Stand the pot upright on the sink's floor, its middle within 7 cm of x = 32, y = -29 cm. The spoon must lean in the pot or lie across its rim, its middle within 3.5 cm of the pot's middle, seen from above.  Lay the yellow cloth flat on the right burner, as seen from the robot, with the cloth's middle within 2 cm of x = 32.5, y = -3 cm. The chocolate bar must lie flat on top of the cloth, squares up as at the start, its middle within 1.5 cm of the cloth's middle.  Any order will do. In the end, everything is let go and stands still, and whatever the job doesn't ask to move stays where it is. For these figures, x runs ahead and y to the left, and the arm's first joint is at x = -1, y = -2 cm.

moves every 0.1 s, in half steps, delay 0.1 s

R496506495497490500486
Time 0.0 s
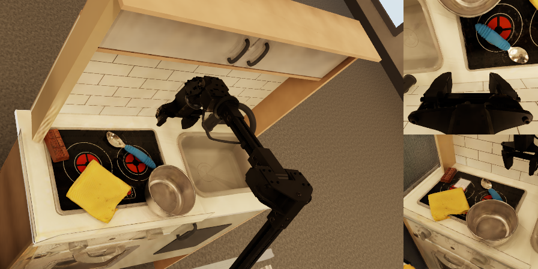C542 R590669402503599513403506475056

R499518493497480500486
R496526485496472498493
R491534479493466501500
R485536476493464501500
R485538476492466499500
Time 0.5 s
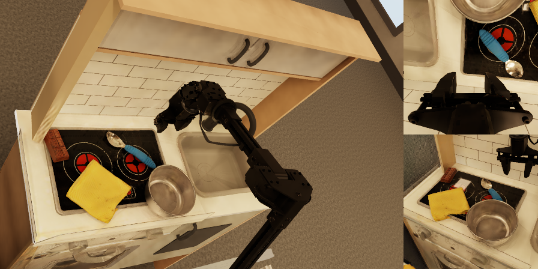C542 R589673400502599510413507451043

R485538476492464499500
R485536476492464499500
R487538475492466499500
R487536477492464499500
R489534478492466499500
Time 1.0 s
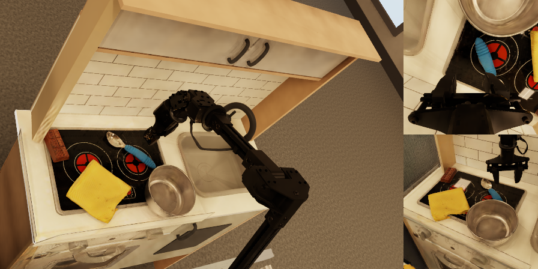C542 R584679395500600506436505423043

R492532481492470499500
R496526485494480499500
R497522487494484499500
R496522485494480499500
R496524485493480501500
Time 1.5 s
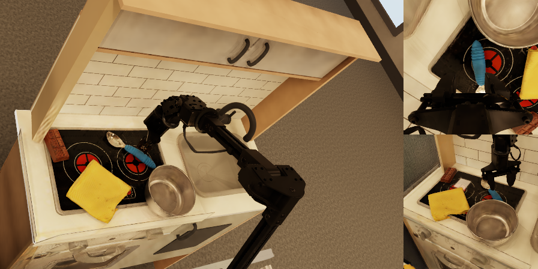C542 R582683392501600502457502410043

R497520487494488499500
R498518488494488499500
R497520487494484499500
R501518489494492499500
R502516490
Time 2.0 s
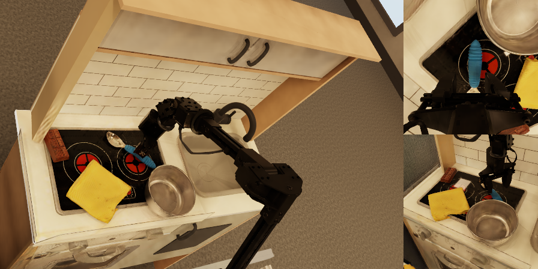C542 R580685390501600499473500404043

R505514493
R503512495
R502512493
R502510493
R503508495
R502504499
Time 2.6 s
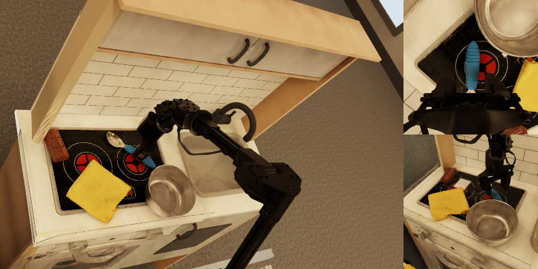C542 R580686390501600498473498404043

hold
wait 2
R501510502
R504520502
R504516499
R504514499
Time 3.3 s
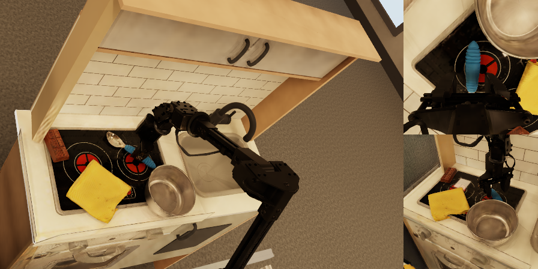C542 R580688390501600498473498404043

R503514500
R503516500
R503512500
R503512500
R503512500
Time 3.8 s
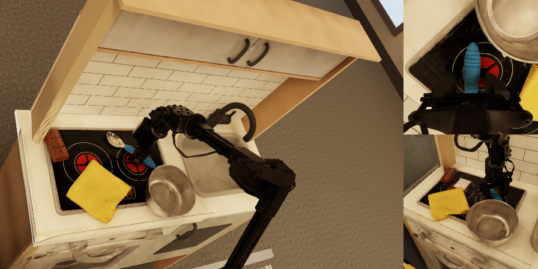C542 R580692390501600498473498404043

R504514499
R504508499500500500495
R503504500500500500495
R502504499500500500490
R502504499500500500490
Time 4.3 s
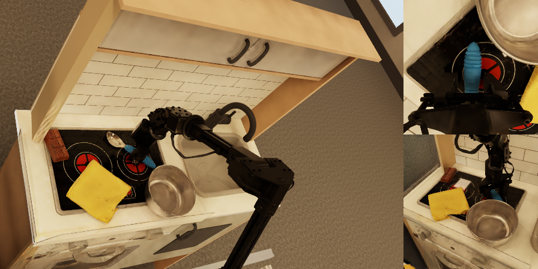C542 R580693390500600499473499404038

R502504499500500500490
R503506497499500498490
R502504499499500498490
R502504499499500498490
R502502499500500500490
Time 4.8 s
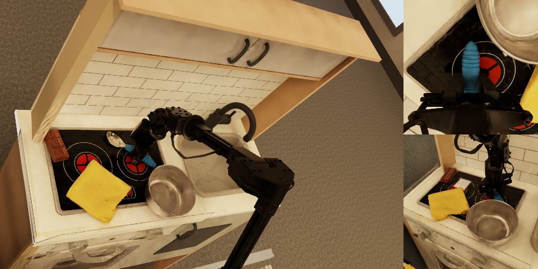C542 R579693390500600499473499404022

R503502500500500500495
R502502499499500498495
R500502500500500500495
R500502500500500500505
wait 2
R500484503
R499464506
R499442511499500496500
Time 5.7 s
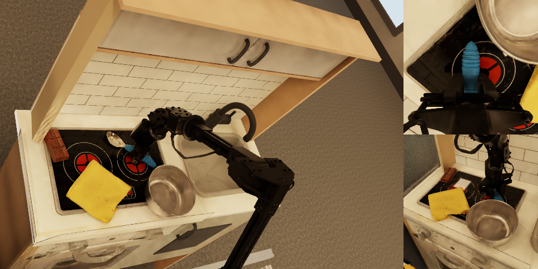C542 R580693389500600498473498404022

R497422515500500490500
R501410517504500486500
R509410505503500485500
R523430487503498485500
R534446472504498486500
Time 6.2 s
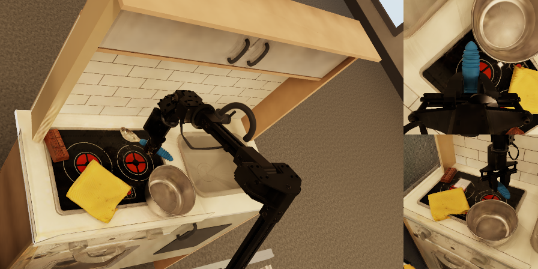C542 R584680388513599491471495405022

R544462462501498486500
R548474455500500487500
R553476454500502487500
R553476454501502486500
R557480456503502487500
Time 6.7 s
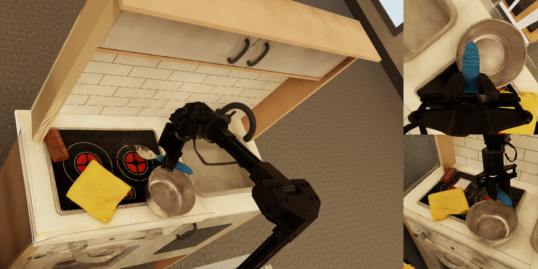C542 R594676377525596489474496404022

R557482456501502489500
R555486457500504487500
R552492462501502486500
R535492476502502490500
R515506493504502492500
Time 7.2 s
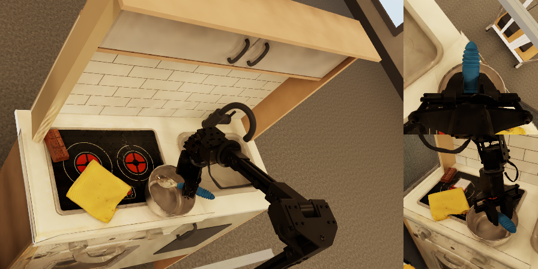C542 R607676365537592484473494404022

R506518501504502489500
R502522499500500490500
R499512498499498493500
R497508503
R492508506
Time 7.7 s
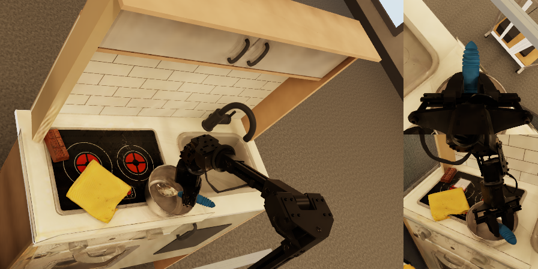C542 R610681364543589483469496405022

R492510506
R494504505
R494502505
R492504506
R492508506
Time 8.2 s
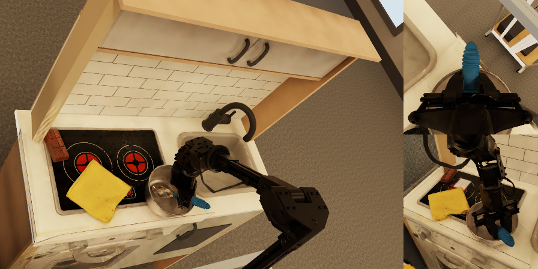C542 R609684364543589483469496405022

R494502508
R495498507502498499514
R495496507503498500513
R495494507504498499508
R495490507
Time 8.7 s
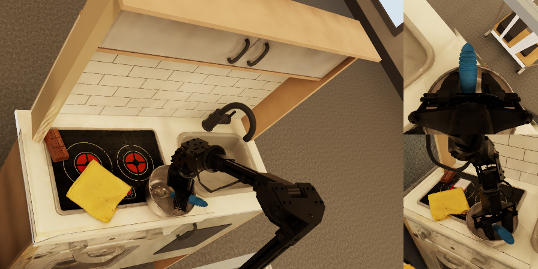C542 R609686364543588482469496405034

R495490507
R497494505
R498494504
R500494503
R500496503
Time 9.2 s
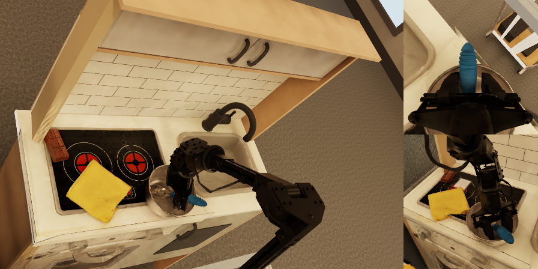C542 R608686364544588483470496405034

hold
hold
R494486502
R487470506
R473466504509508511500
R464468501518516519500
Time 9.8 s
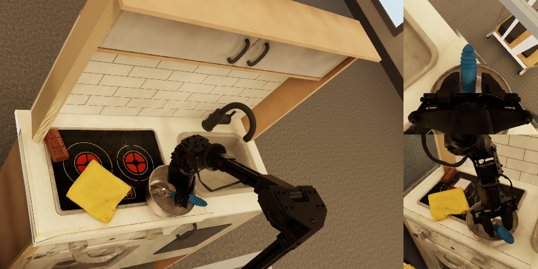C542 R606682365543589485469498405034

R463474489521518522500
R462480482522518523500
R463488474522518523500
R466492471518516519500
R474496475513510515500
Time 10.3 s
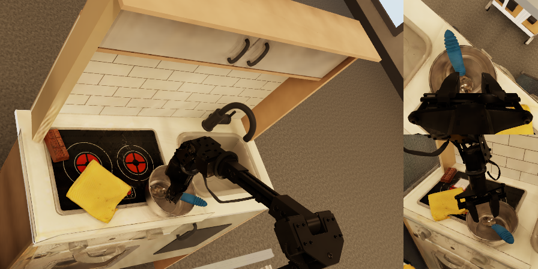C542 R598676362525597496454508412034

R476500481510508515500
R480504482509510514500
R483504486509510511500
R486506486508508509500
R487504487505506509500
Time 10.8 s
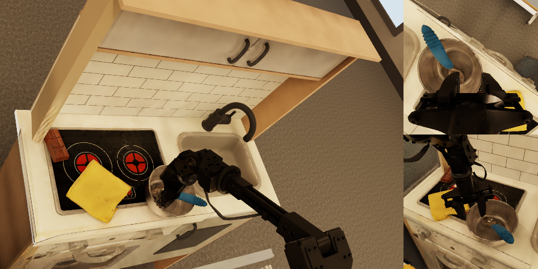C542 R593676358514599505445512417034

R488506489504506507500
R487508490506506508500
R487510490505506509500
R492506494502504506500
R496502495
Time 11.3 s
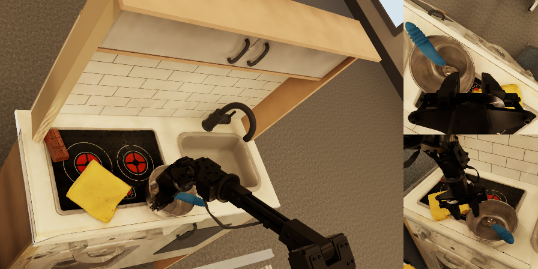C542 R591677357510599509441513420034

R497502497
R499502496
R499502496
R499504496
R499502498
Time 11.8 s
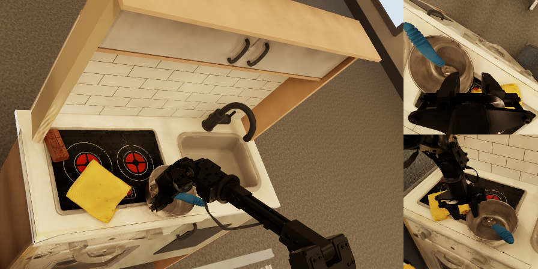C542 R590677357509599509441513420034

R499500498
hold
R503512500
R507524502
R506518501
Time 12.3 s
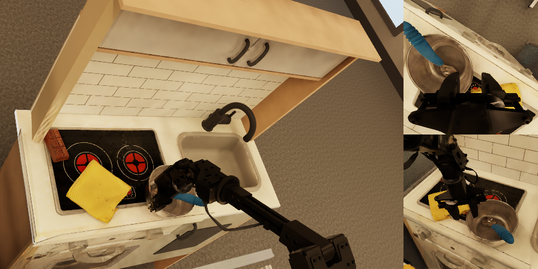C542 R590678357508599511441513420034

R510518500
R510520502
R508520501
R510516500
R510516502
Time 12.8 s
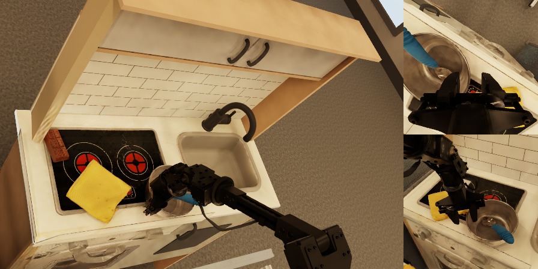C542 R590683357507599510442512420034

R511516504
R513518503
R513514503
R511508501497500497467
R510504500499500498467
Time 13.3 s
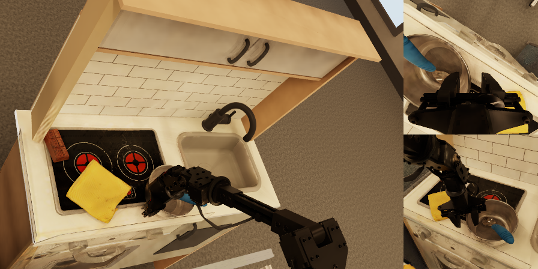C542 R590685357507599510441512420026

R508504501499502498482
R508504501499502498494
R508504501499500498495
R506504501499500498495
R506502501
R506502501
R504502499
hold
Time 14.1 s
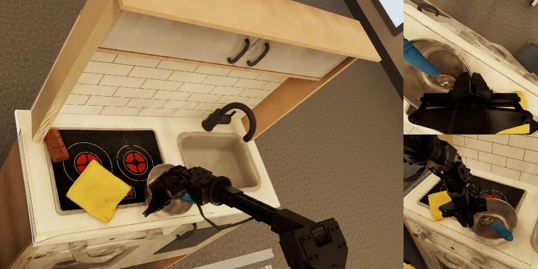C542 R591685357507599510441512420007

hold
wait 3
R498484501
R497466503
R512460521
R526458544505502503495
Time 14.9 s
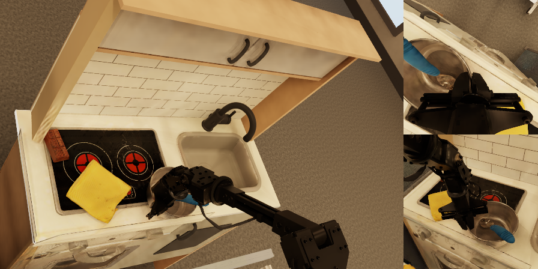C542 R593684356510599506443511418007

R539466556507510505495
R544474560508510504495
R547484557507508505495
R547490554504506505495
R547492557505508503495
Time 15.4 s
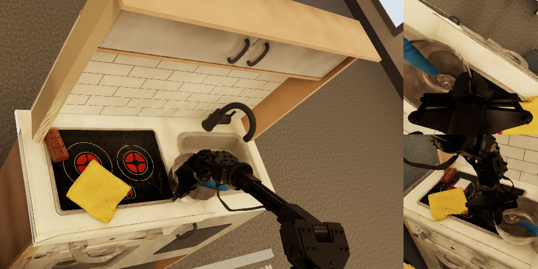C542 R605680368509599507442511419007

R548494559507508502495
R547496557504506502495
R547494557504506502495
R547496557507506502495
R547498557505506503495
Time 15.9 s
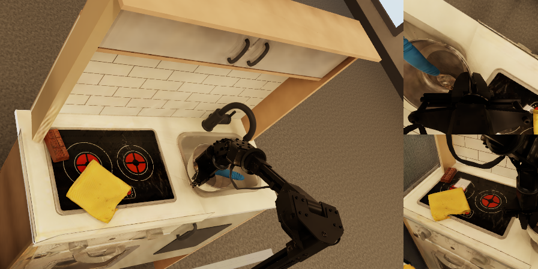C542 R617681380510599507440511421007

R546504556504506502495
R544510554506506501495
R541522549506504501495
R537530548504504502495
R530540543505504503495
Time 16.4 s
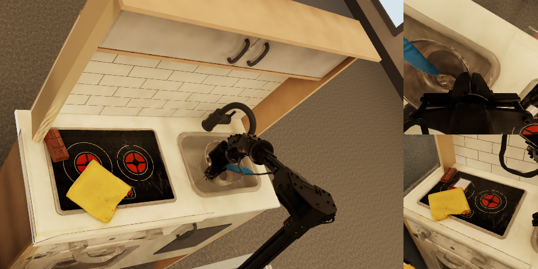C542 R628687390510599504437510423007

R523540538507504502495
R513522528506502501495
R509516526507502499495
R508514529510502500495
R507512528507502499495
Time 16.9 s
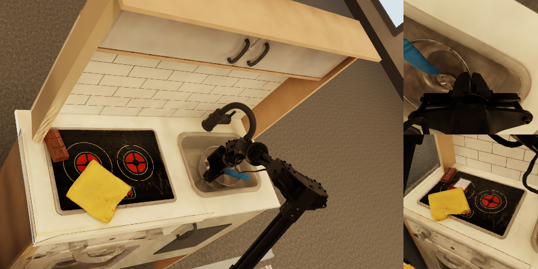C542 R634698395509599505435509424007

R505504522
R501500523508500501495
R498500523508500501495
R499500521507500499495
R499494521509500498495
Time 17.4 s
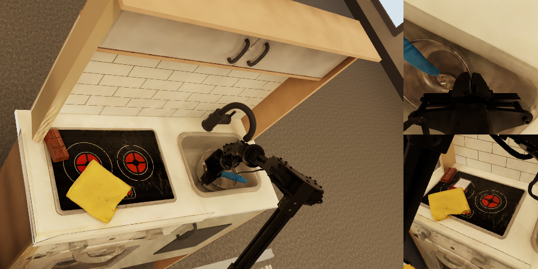C542 R635702395509600504435509425007

R497498518507500499495
R494502515
R496506514
R495504512
R493500511503500500517
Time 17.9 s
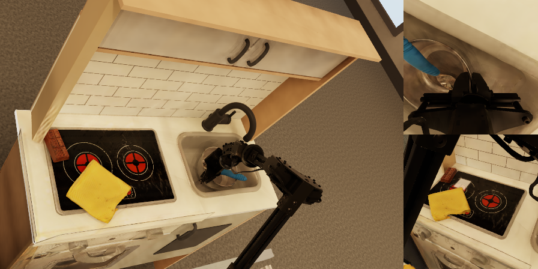C542 R636703397509599507435512425007

R495502507501500502517
R494500508501500502512
R495490512
R495488512
R496488511
R496492508
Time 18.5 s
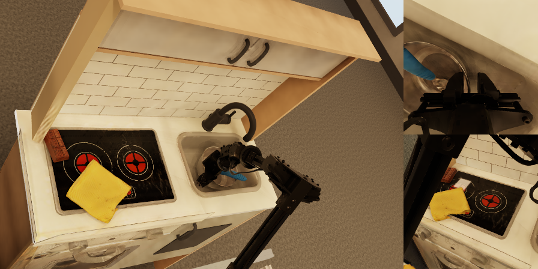C542 R636705397509599505435510425022

R495496507
R497496505
R498496501
hold
hold
hold
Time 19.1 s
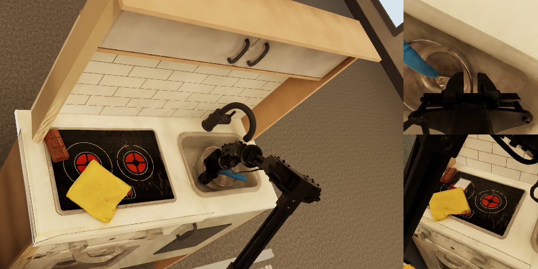C542 R636704397509599506435511425022

hold
R495484497
R489468493
R477450491
R463444486498504501500
R449446482495502504500
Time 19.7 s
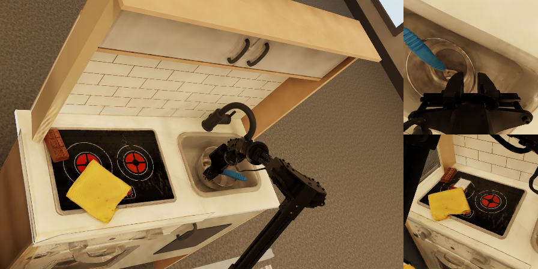C542 R635697397510599508433513427022

R443448484497500505500
R436458482497502505500
R432468481495502504500
R424480480495500504531
R422488481495500504531
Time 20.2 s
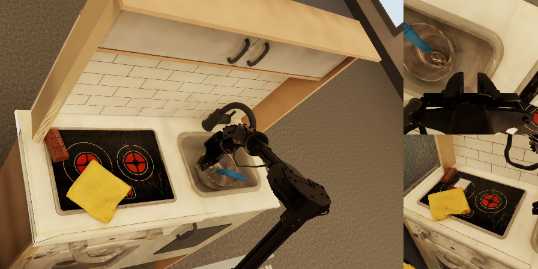C542 R622685394506600506429508430029

R421496479494498502518
R421500479494500502500
R420500478495498504500
R420500478495498504500
R421502477494500502500
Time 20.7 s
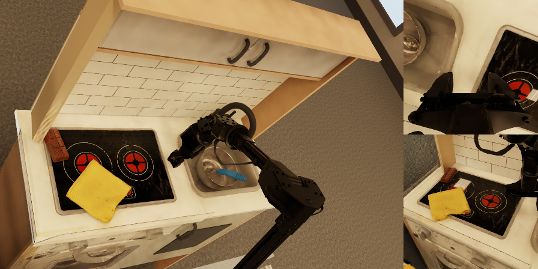C542 R604684391502600504426504433053

R421502477494500502500
R421502477493498504500
R421504477493498504500
R423504478494500502500
R422502481497498503500
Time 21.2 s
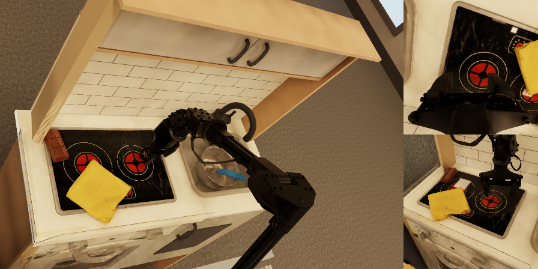C542 R586683386499600500423499436053

R421502479497498503500
R421502479494500502500
R421504479494500502500
R422506481494500502500
R423506478494498502500
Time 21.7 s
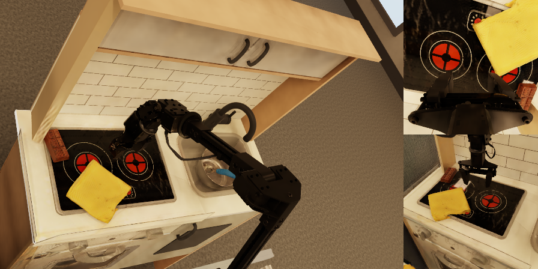C542 R568683382495600498421495439053

R423506478497500503500
R424508477497500503500
R431508479494498502500
R453508484
R463510486
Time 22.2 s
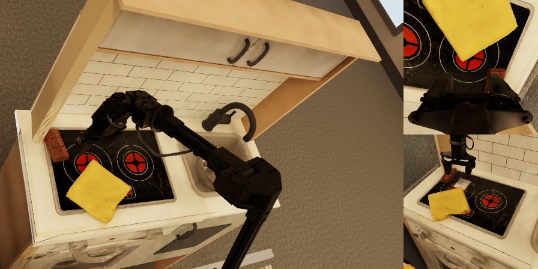C542 R550683379491600496421491440053

R463512486497502500500
R463512486
R471510487496498501500
R478510489
R485508491
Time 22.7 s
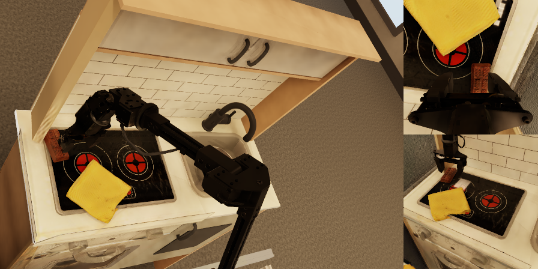C542 R544684377490599495420489441053

R486508493
R484508490496500498500
R482510491
R482510491
R487510490
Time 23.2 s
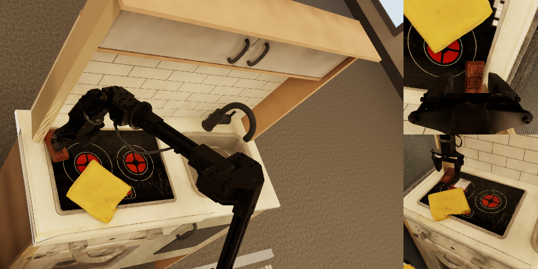C542 R540685377490599494420488442053

R491506492
R496506493
R498506494
R498506494
R498506494
R499504496
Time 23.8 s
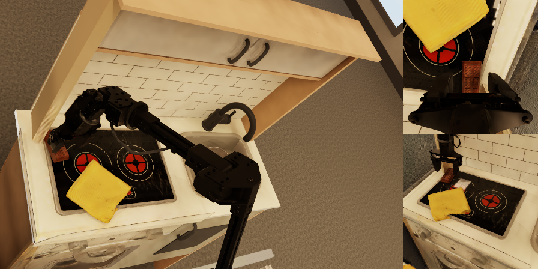C542 R539685376490599493420488441053

R497502497
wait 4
R500510500501502502500
R499522498
R500518497
R500520497
R501522494
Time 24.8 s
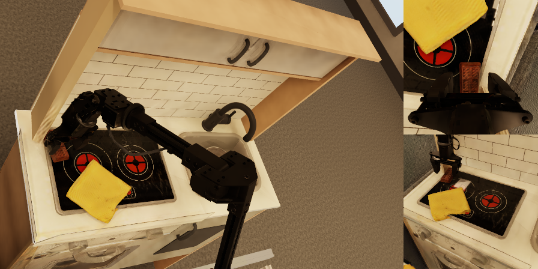C542 R538688376490599493420488442053

R502522493
R503518495
R502516496
R502520496
R503522495
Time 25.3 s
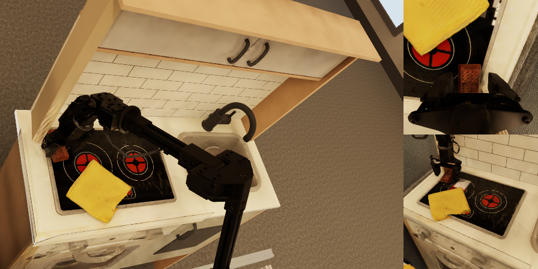C542 R538691376490599493419488442053

R503516495
R503510495499500498495
R502506496499500498495
R503506497500500500494
R503506497500500500494
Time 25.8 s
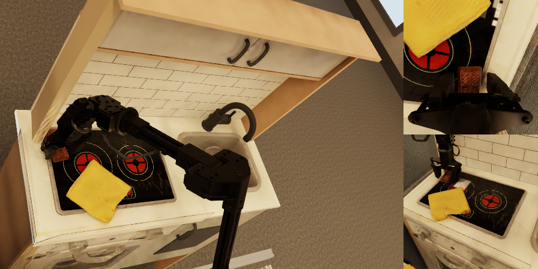C542 R538692376490599493419488442048

R502506496499500498494
R503506497499500498494
R503504497500500500494
R503504497500500500494
R503504497499500498494
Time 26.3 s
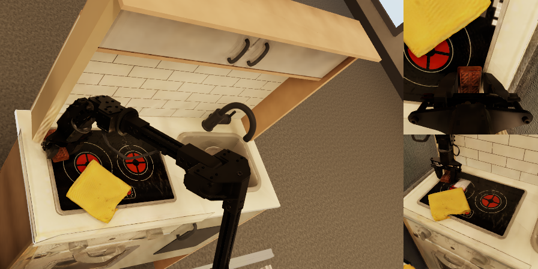C542 R538692376489599494419488442038

R500502497499500498494
R502502499500500500494
R502502499500500500494
R500500500500500500495
R500500500500500500495
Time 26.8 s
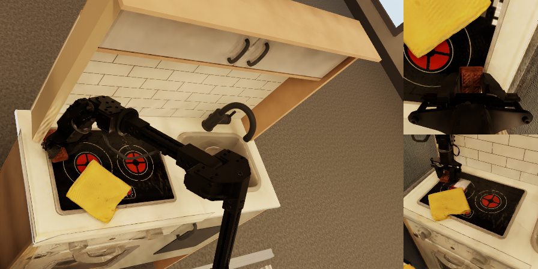C542 R538693376489599494419488442034

R502502499500500500507
hold
hold
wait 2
R505486503
R512472508
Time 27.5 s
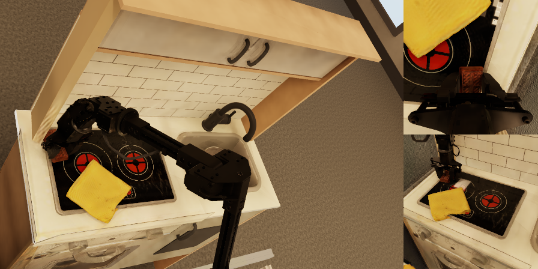C542 R538693376489599494419488442034

R531462506500490500500
R548454508501480502500
R549452503504474505500
R555458501504474505500
R556466490504474502500
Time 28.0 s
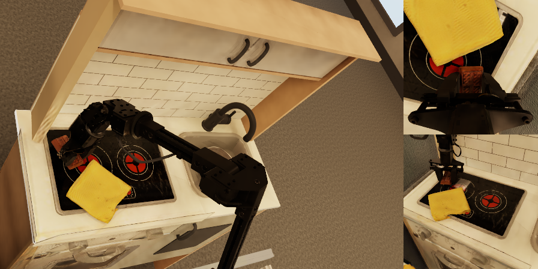C542 R546688372493599490432488428034

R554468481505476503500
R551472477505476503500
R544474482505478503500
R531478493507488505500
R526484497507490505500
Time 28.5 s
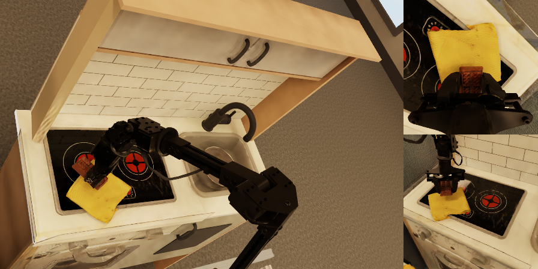C542 R558686363497599486451486414033

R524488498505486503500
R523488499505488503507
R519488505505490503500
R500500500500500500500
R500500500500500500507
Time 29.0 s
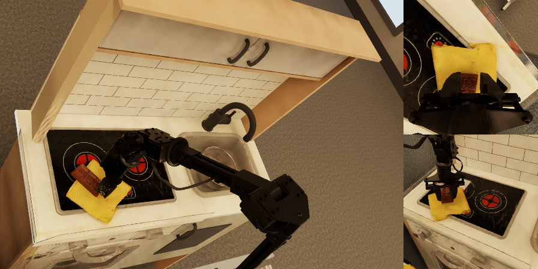C542 R563686359498599486461486409029

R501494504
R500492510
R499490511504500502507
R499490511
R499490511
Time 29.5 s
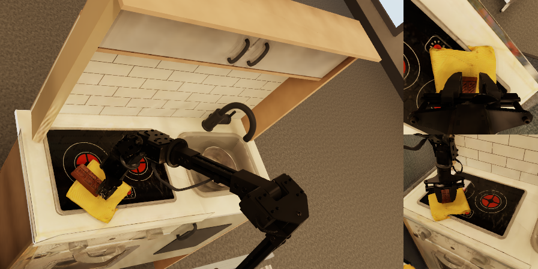C542 R563687358498599484461485409026

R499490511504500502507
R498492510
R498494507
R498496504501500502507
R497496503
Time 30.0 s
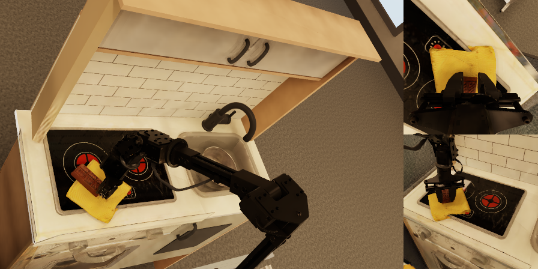C542 R563687358498599485461485409022

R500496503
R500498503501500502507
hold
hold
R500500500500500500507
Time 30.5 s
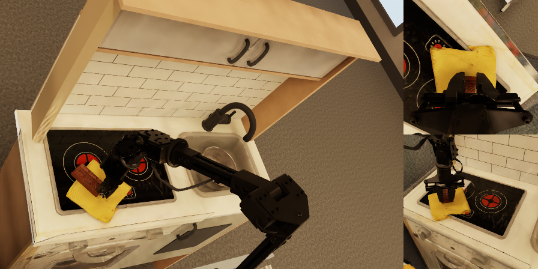C542 R563687358498599485461485409019

hold
hold
R498500501501500502507
hold
hold
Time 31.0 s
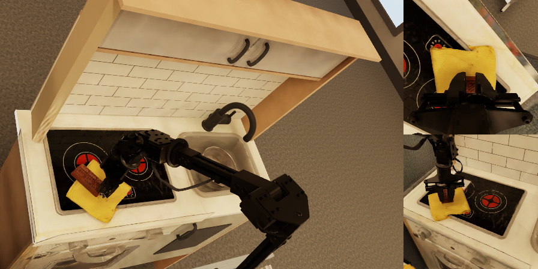C542 R563686359498599485462485409015

R500500500500500500507
hold
hold
R500500500500500500507
hold
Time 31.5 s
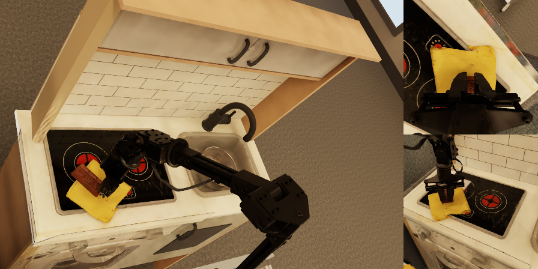C542 R563686359498599485462485409012

hold
R500500500500500500507
hold
hold
R500500500500500500507
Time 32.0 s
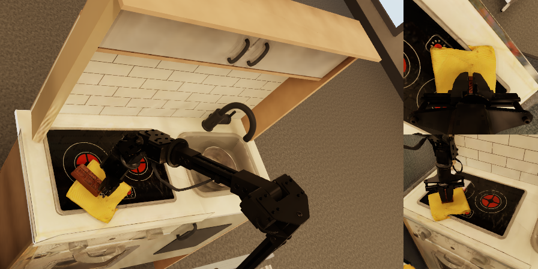C542 R563686359498599485462485409008

hold
hold
R500500500500500500507
hold
hold
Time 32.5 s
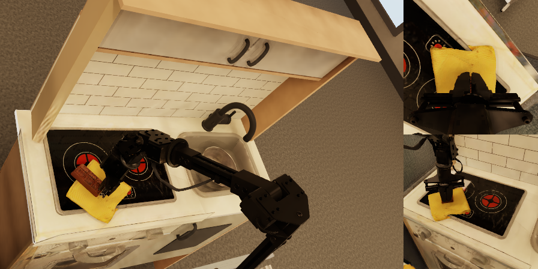C542 R563686359498599485462485409004

R500500500500500500507
hold
hold
R500500500500500500507
hold
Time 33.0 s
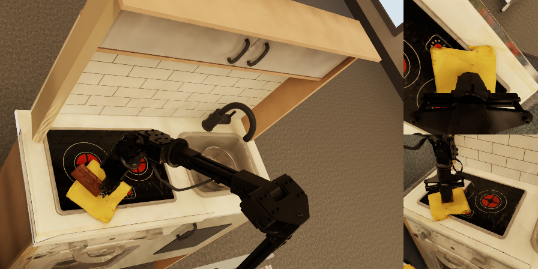C542 R563686359498599485462485409001

hold
hold
R491498508504504499540
R479498515509508498540
R472496520512508498539
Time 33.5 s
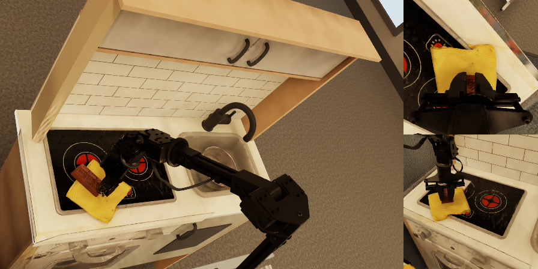C542 R563686360497599487459487410024

R474498516510504497520
R476502509507502496508
R478504505506502498500
R482504507504502499500
R484504506504500499500
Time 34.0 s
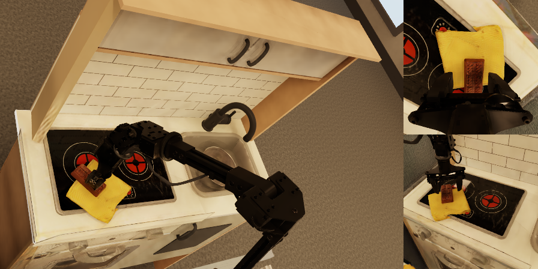C542 R558684364498600495453494412053

R484502506506502498500
R483502504506502498500
R486504501
R492504499
R496504498
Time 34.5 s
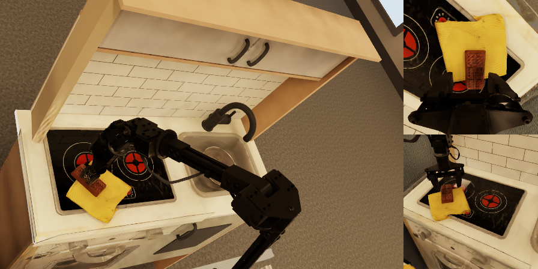C542 R556684366498600499451498413053

R496504498
R496504498
R496504498
R496502498
hold
hold
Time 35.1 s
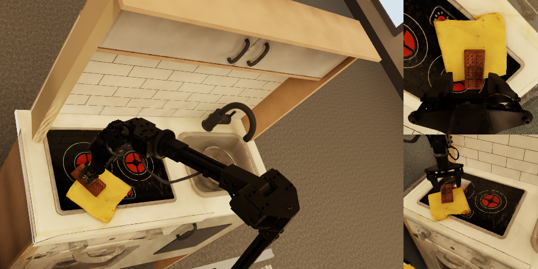C542 R555684366498600499451498413053

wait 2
R504512492499502498500
R506520485497504497500
R507518486
R508520488
R507522489
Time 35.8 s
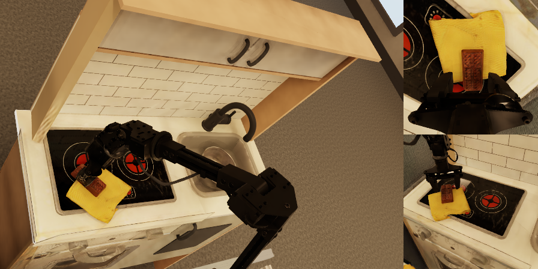C542 R555686365498600499450499414053

R505520491
R505518491
R506516492
R506518495
R506520495
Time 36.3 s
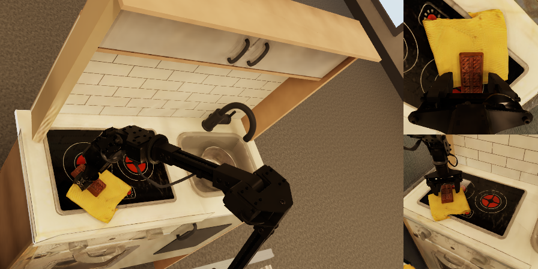C542 R555690365498600499450499414053

R506514495
R508508494
R506506495
R506506495
R505504493
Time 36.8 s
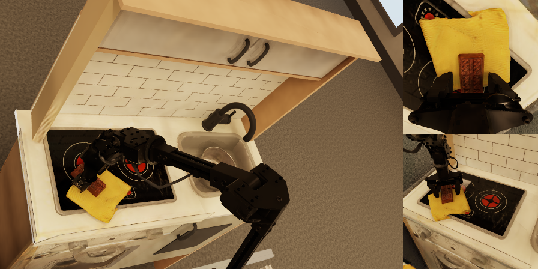C542 R555691365498600499450499414053

R505504493
R505502496
R505502496
hold
R502502499499500498495
R502502499499500498495
R502500499499500498494
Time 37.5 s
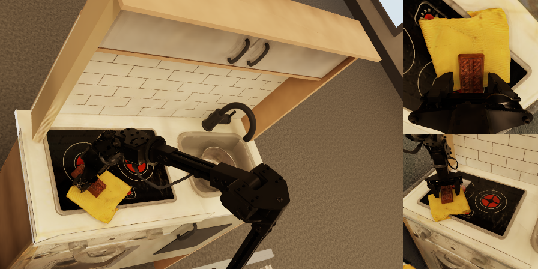C542 R555692365498600499450499414051

R500502500499502498494
R500502500500500500494
R500500500500500500494
R501502502499500498494
R501500502500500500494
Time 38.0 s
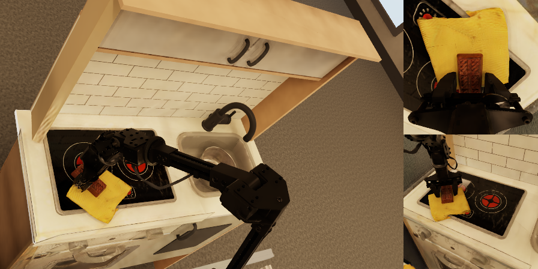C542 R555692364498600499450498413042

R500500503500500500494
R498500501500500500494
R500500500500500500494
R498500501500500500494
R500500503500500500494
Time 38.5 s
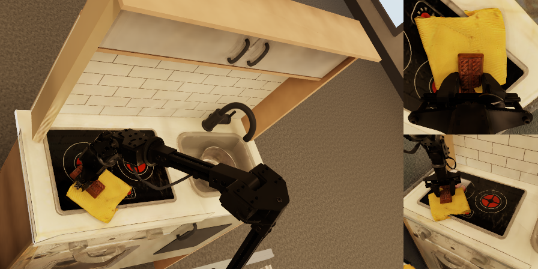C542 R554692364498600499451498413035

R500500500500500500495
R500500500500500500495
R500500500500500500507
hold
hold
hold
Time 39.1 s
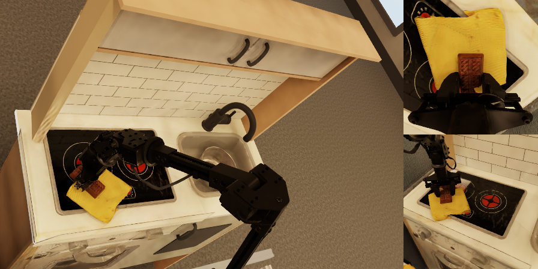C542 R554692364498600499451498413034

R500488503
R500474503
R506460501500494500500
R508442504503488503500
R514452504505488506500
R518472503506490508500
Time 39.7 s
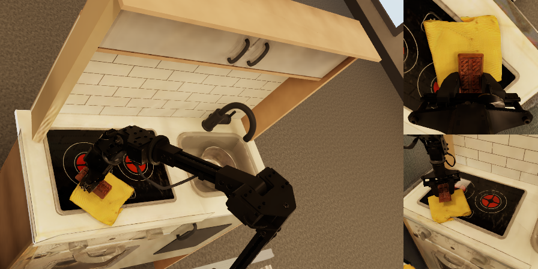C542 R556686362501600497458498410034

R520484499504494505500
R516488500503496503500
R513486503504496505500
R510492502504496505500
R507496505505494506500
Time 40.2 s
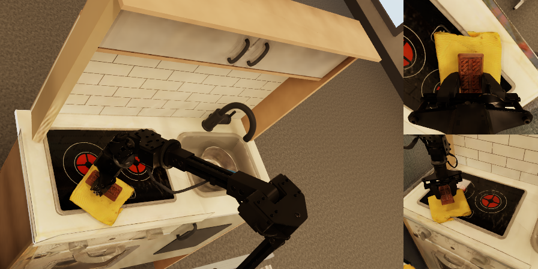C542 R561686360502600496464497407034

R508498504504494505500
R505494503
R499490506504502505500
R496490508505502506500
R498490507505502506500
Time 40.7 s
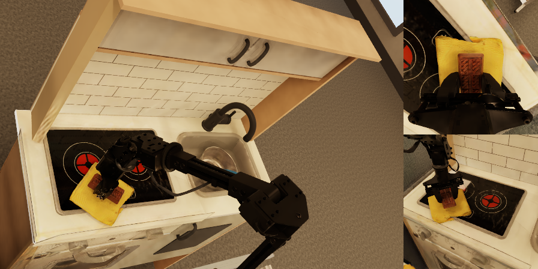C542 R562687360502600496467497406034

R498488507504502505500
R497488505
R498492504
R498494504
R500496503
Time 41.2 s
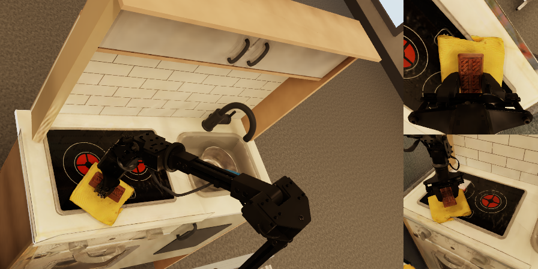C542 R563686361501600497466498406034

hold
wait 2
R502510499
R502518499
R503516495
R505516493
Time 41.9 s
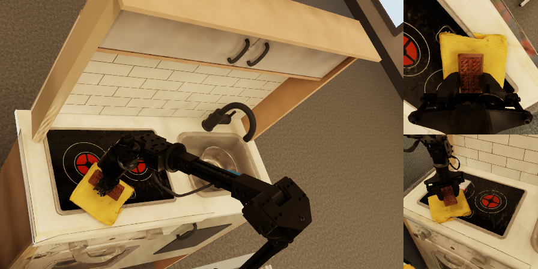C542 R562687361499600499466499406034

R506520492
R506522492
R505516493
R506516495
R506518495
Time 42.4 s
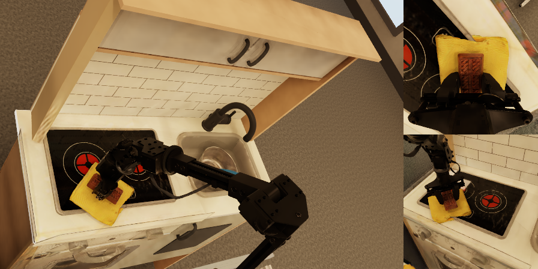C542 R563689361499600499466499406034

R505518493
R505514493497500497514
R503508495497500497512
R503506495499500498506
R503506495
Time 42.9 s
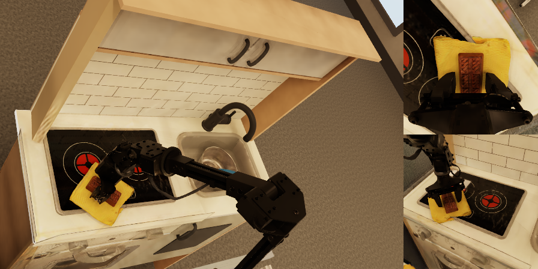C542 R563691361499600499466499406046

R502506496
R500504497
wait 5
R499484498
R493466498
R490456482503498500500
R485450469508494501500
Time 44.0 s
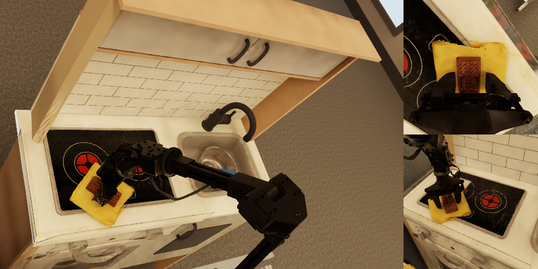C542 R564688359500600498464498407045

R481470451510490500482
R482496440507490499482
R487502456504490499491
R493510475506492501500
R494520484506494501500
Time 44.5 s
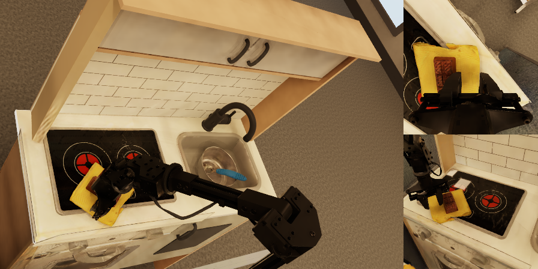C542 R562687350502600501468502405029

R497522484504494499500
R498520491504494499500
R499516496
R500514500
R500508500
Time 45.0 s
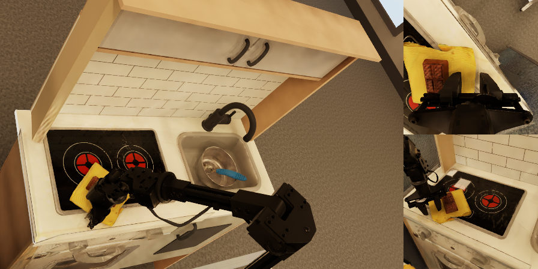C542 R561691348502600505471505405029

R498508501
R500514503
R501518504
R503516503
R503512500499500498472
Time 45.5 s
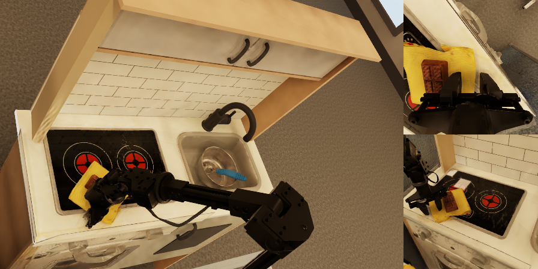C542 R561692349500600506472506404029

R503512497497500497472
R505512496497500497484
R502512496497500497490
R502512496496500498492
R505512496496500498493
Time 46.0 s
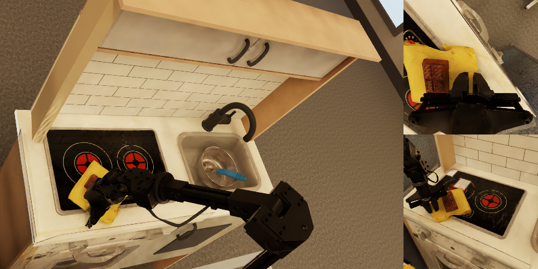C542 R560692349500600507473507404009

R505512496497502497493
R505512496
R503512497
R503512497
R505512496
R503512497
R503512497
R503512497
R505512496
R503512497
R505512496
R503512497
R503512497
R503512497
R509502508
R515490521
R527488540
R540488558
R550492570500510500493
R547496567500508500493
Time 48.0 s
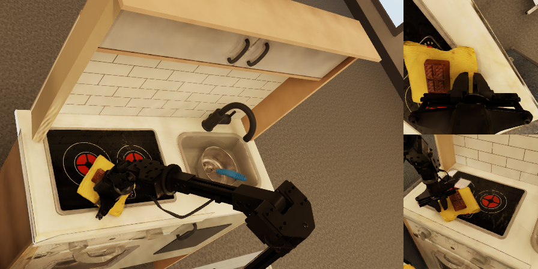C542 R565691355502600506476506403009

R541498559500506500493
R535498552500506500493
R528498544500506500493
R517498527
R515498521
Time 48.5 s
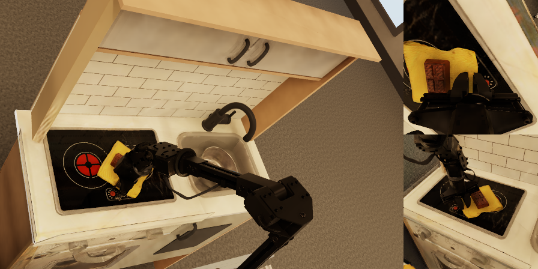C542 R573691367503600506475506403009

R515498521
R516498523
R514500520
R509498514
R510500512
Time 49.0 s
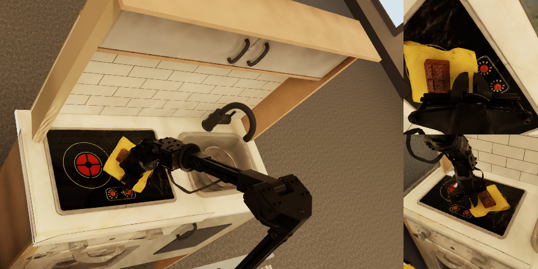C542 R576691371503600506475507403009

R511500514
R511500517
R513502515
R510500512
R506500508
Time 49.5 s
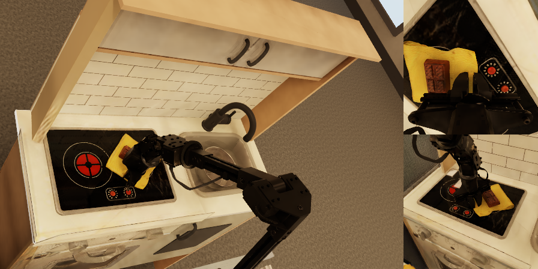C542 R577691373503600507475507403009

R504500505
R505500503
R505500503
R505500503
R503500503
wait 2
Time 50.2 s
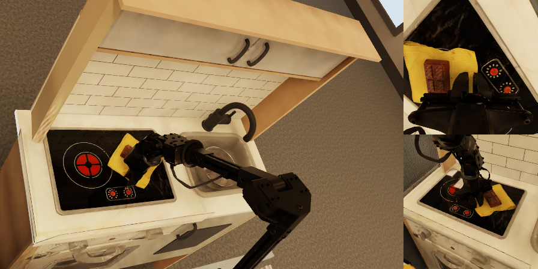C542 R578691374503600506474507404009

hold
R501500502500502500515
R500500500500500500515
R500500500500500500511
hold
hold
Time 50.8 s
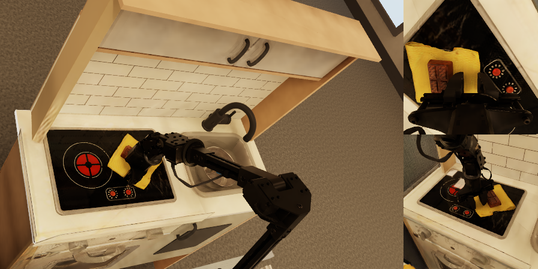C542 R578691375503600506473507404022

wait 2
R497482497
R496466498
R494444499
R492430499505500503500
R490422498507500505500
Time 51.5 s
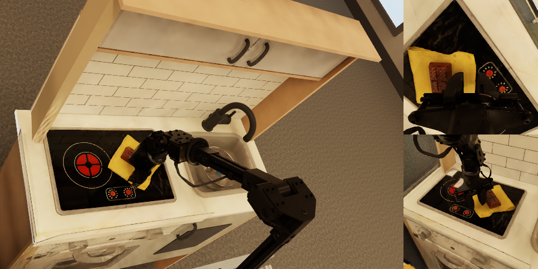C542 R580687372505600502472503404022

R491422495507500505500
R491436495507498505534
R492450496508498504534
R493470501507498502520
R493480504505498503500
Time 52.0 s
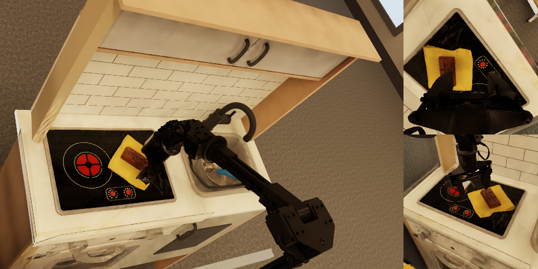C542 R580674370504600503471504404054

R494488502
R495488504
R495488504
R495488504
R494492502
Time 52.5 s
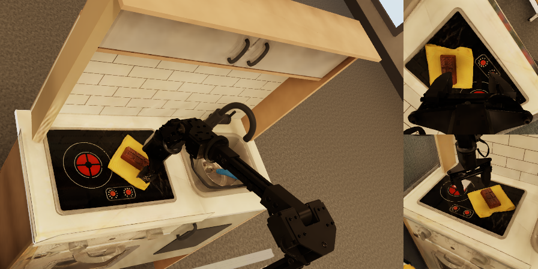C542 R579673371504600504471505405055

R496496501
hold
hold
hold
hold
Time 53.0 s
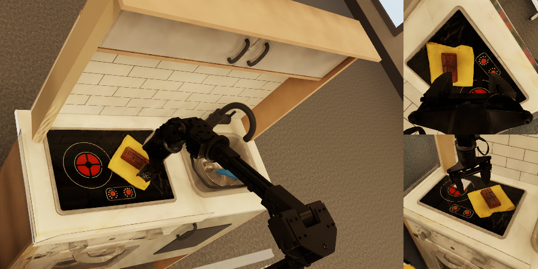C542 R579672371503600505471505404055

hold
hold
hold
hold
hold
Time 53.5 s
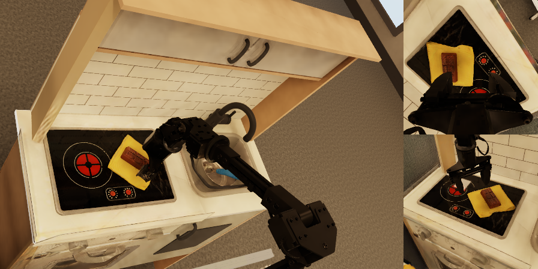C542 R579672371503600505471505404055

hold
hold
hold
hold
hold
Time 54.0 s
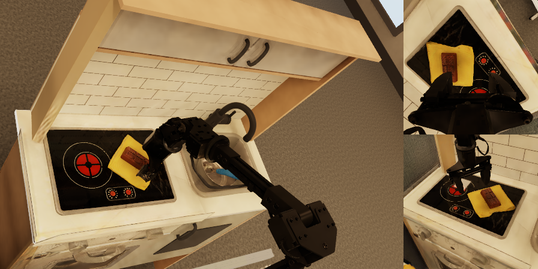C542 R579672371503600505471505404055

done
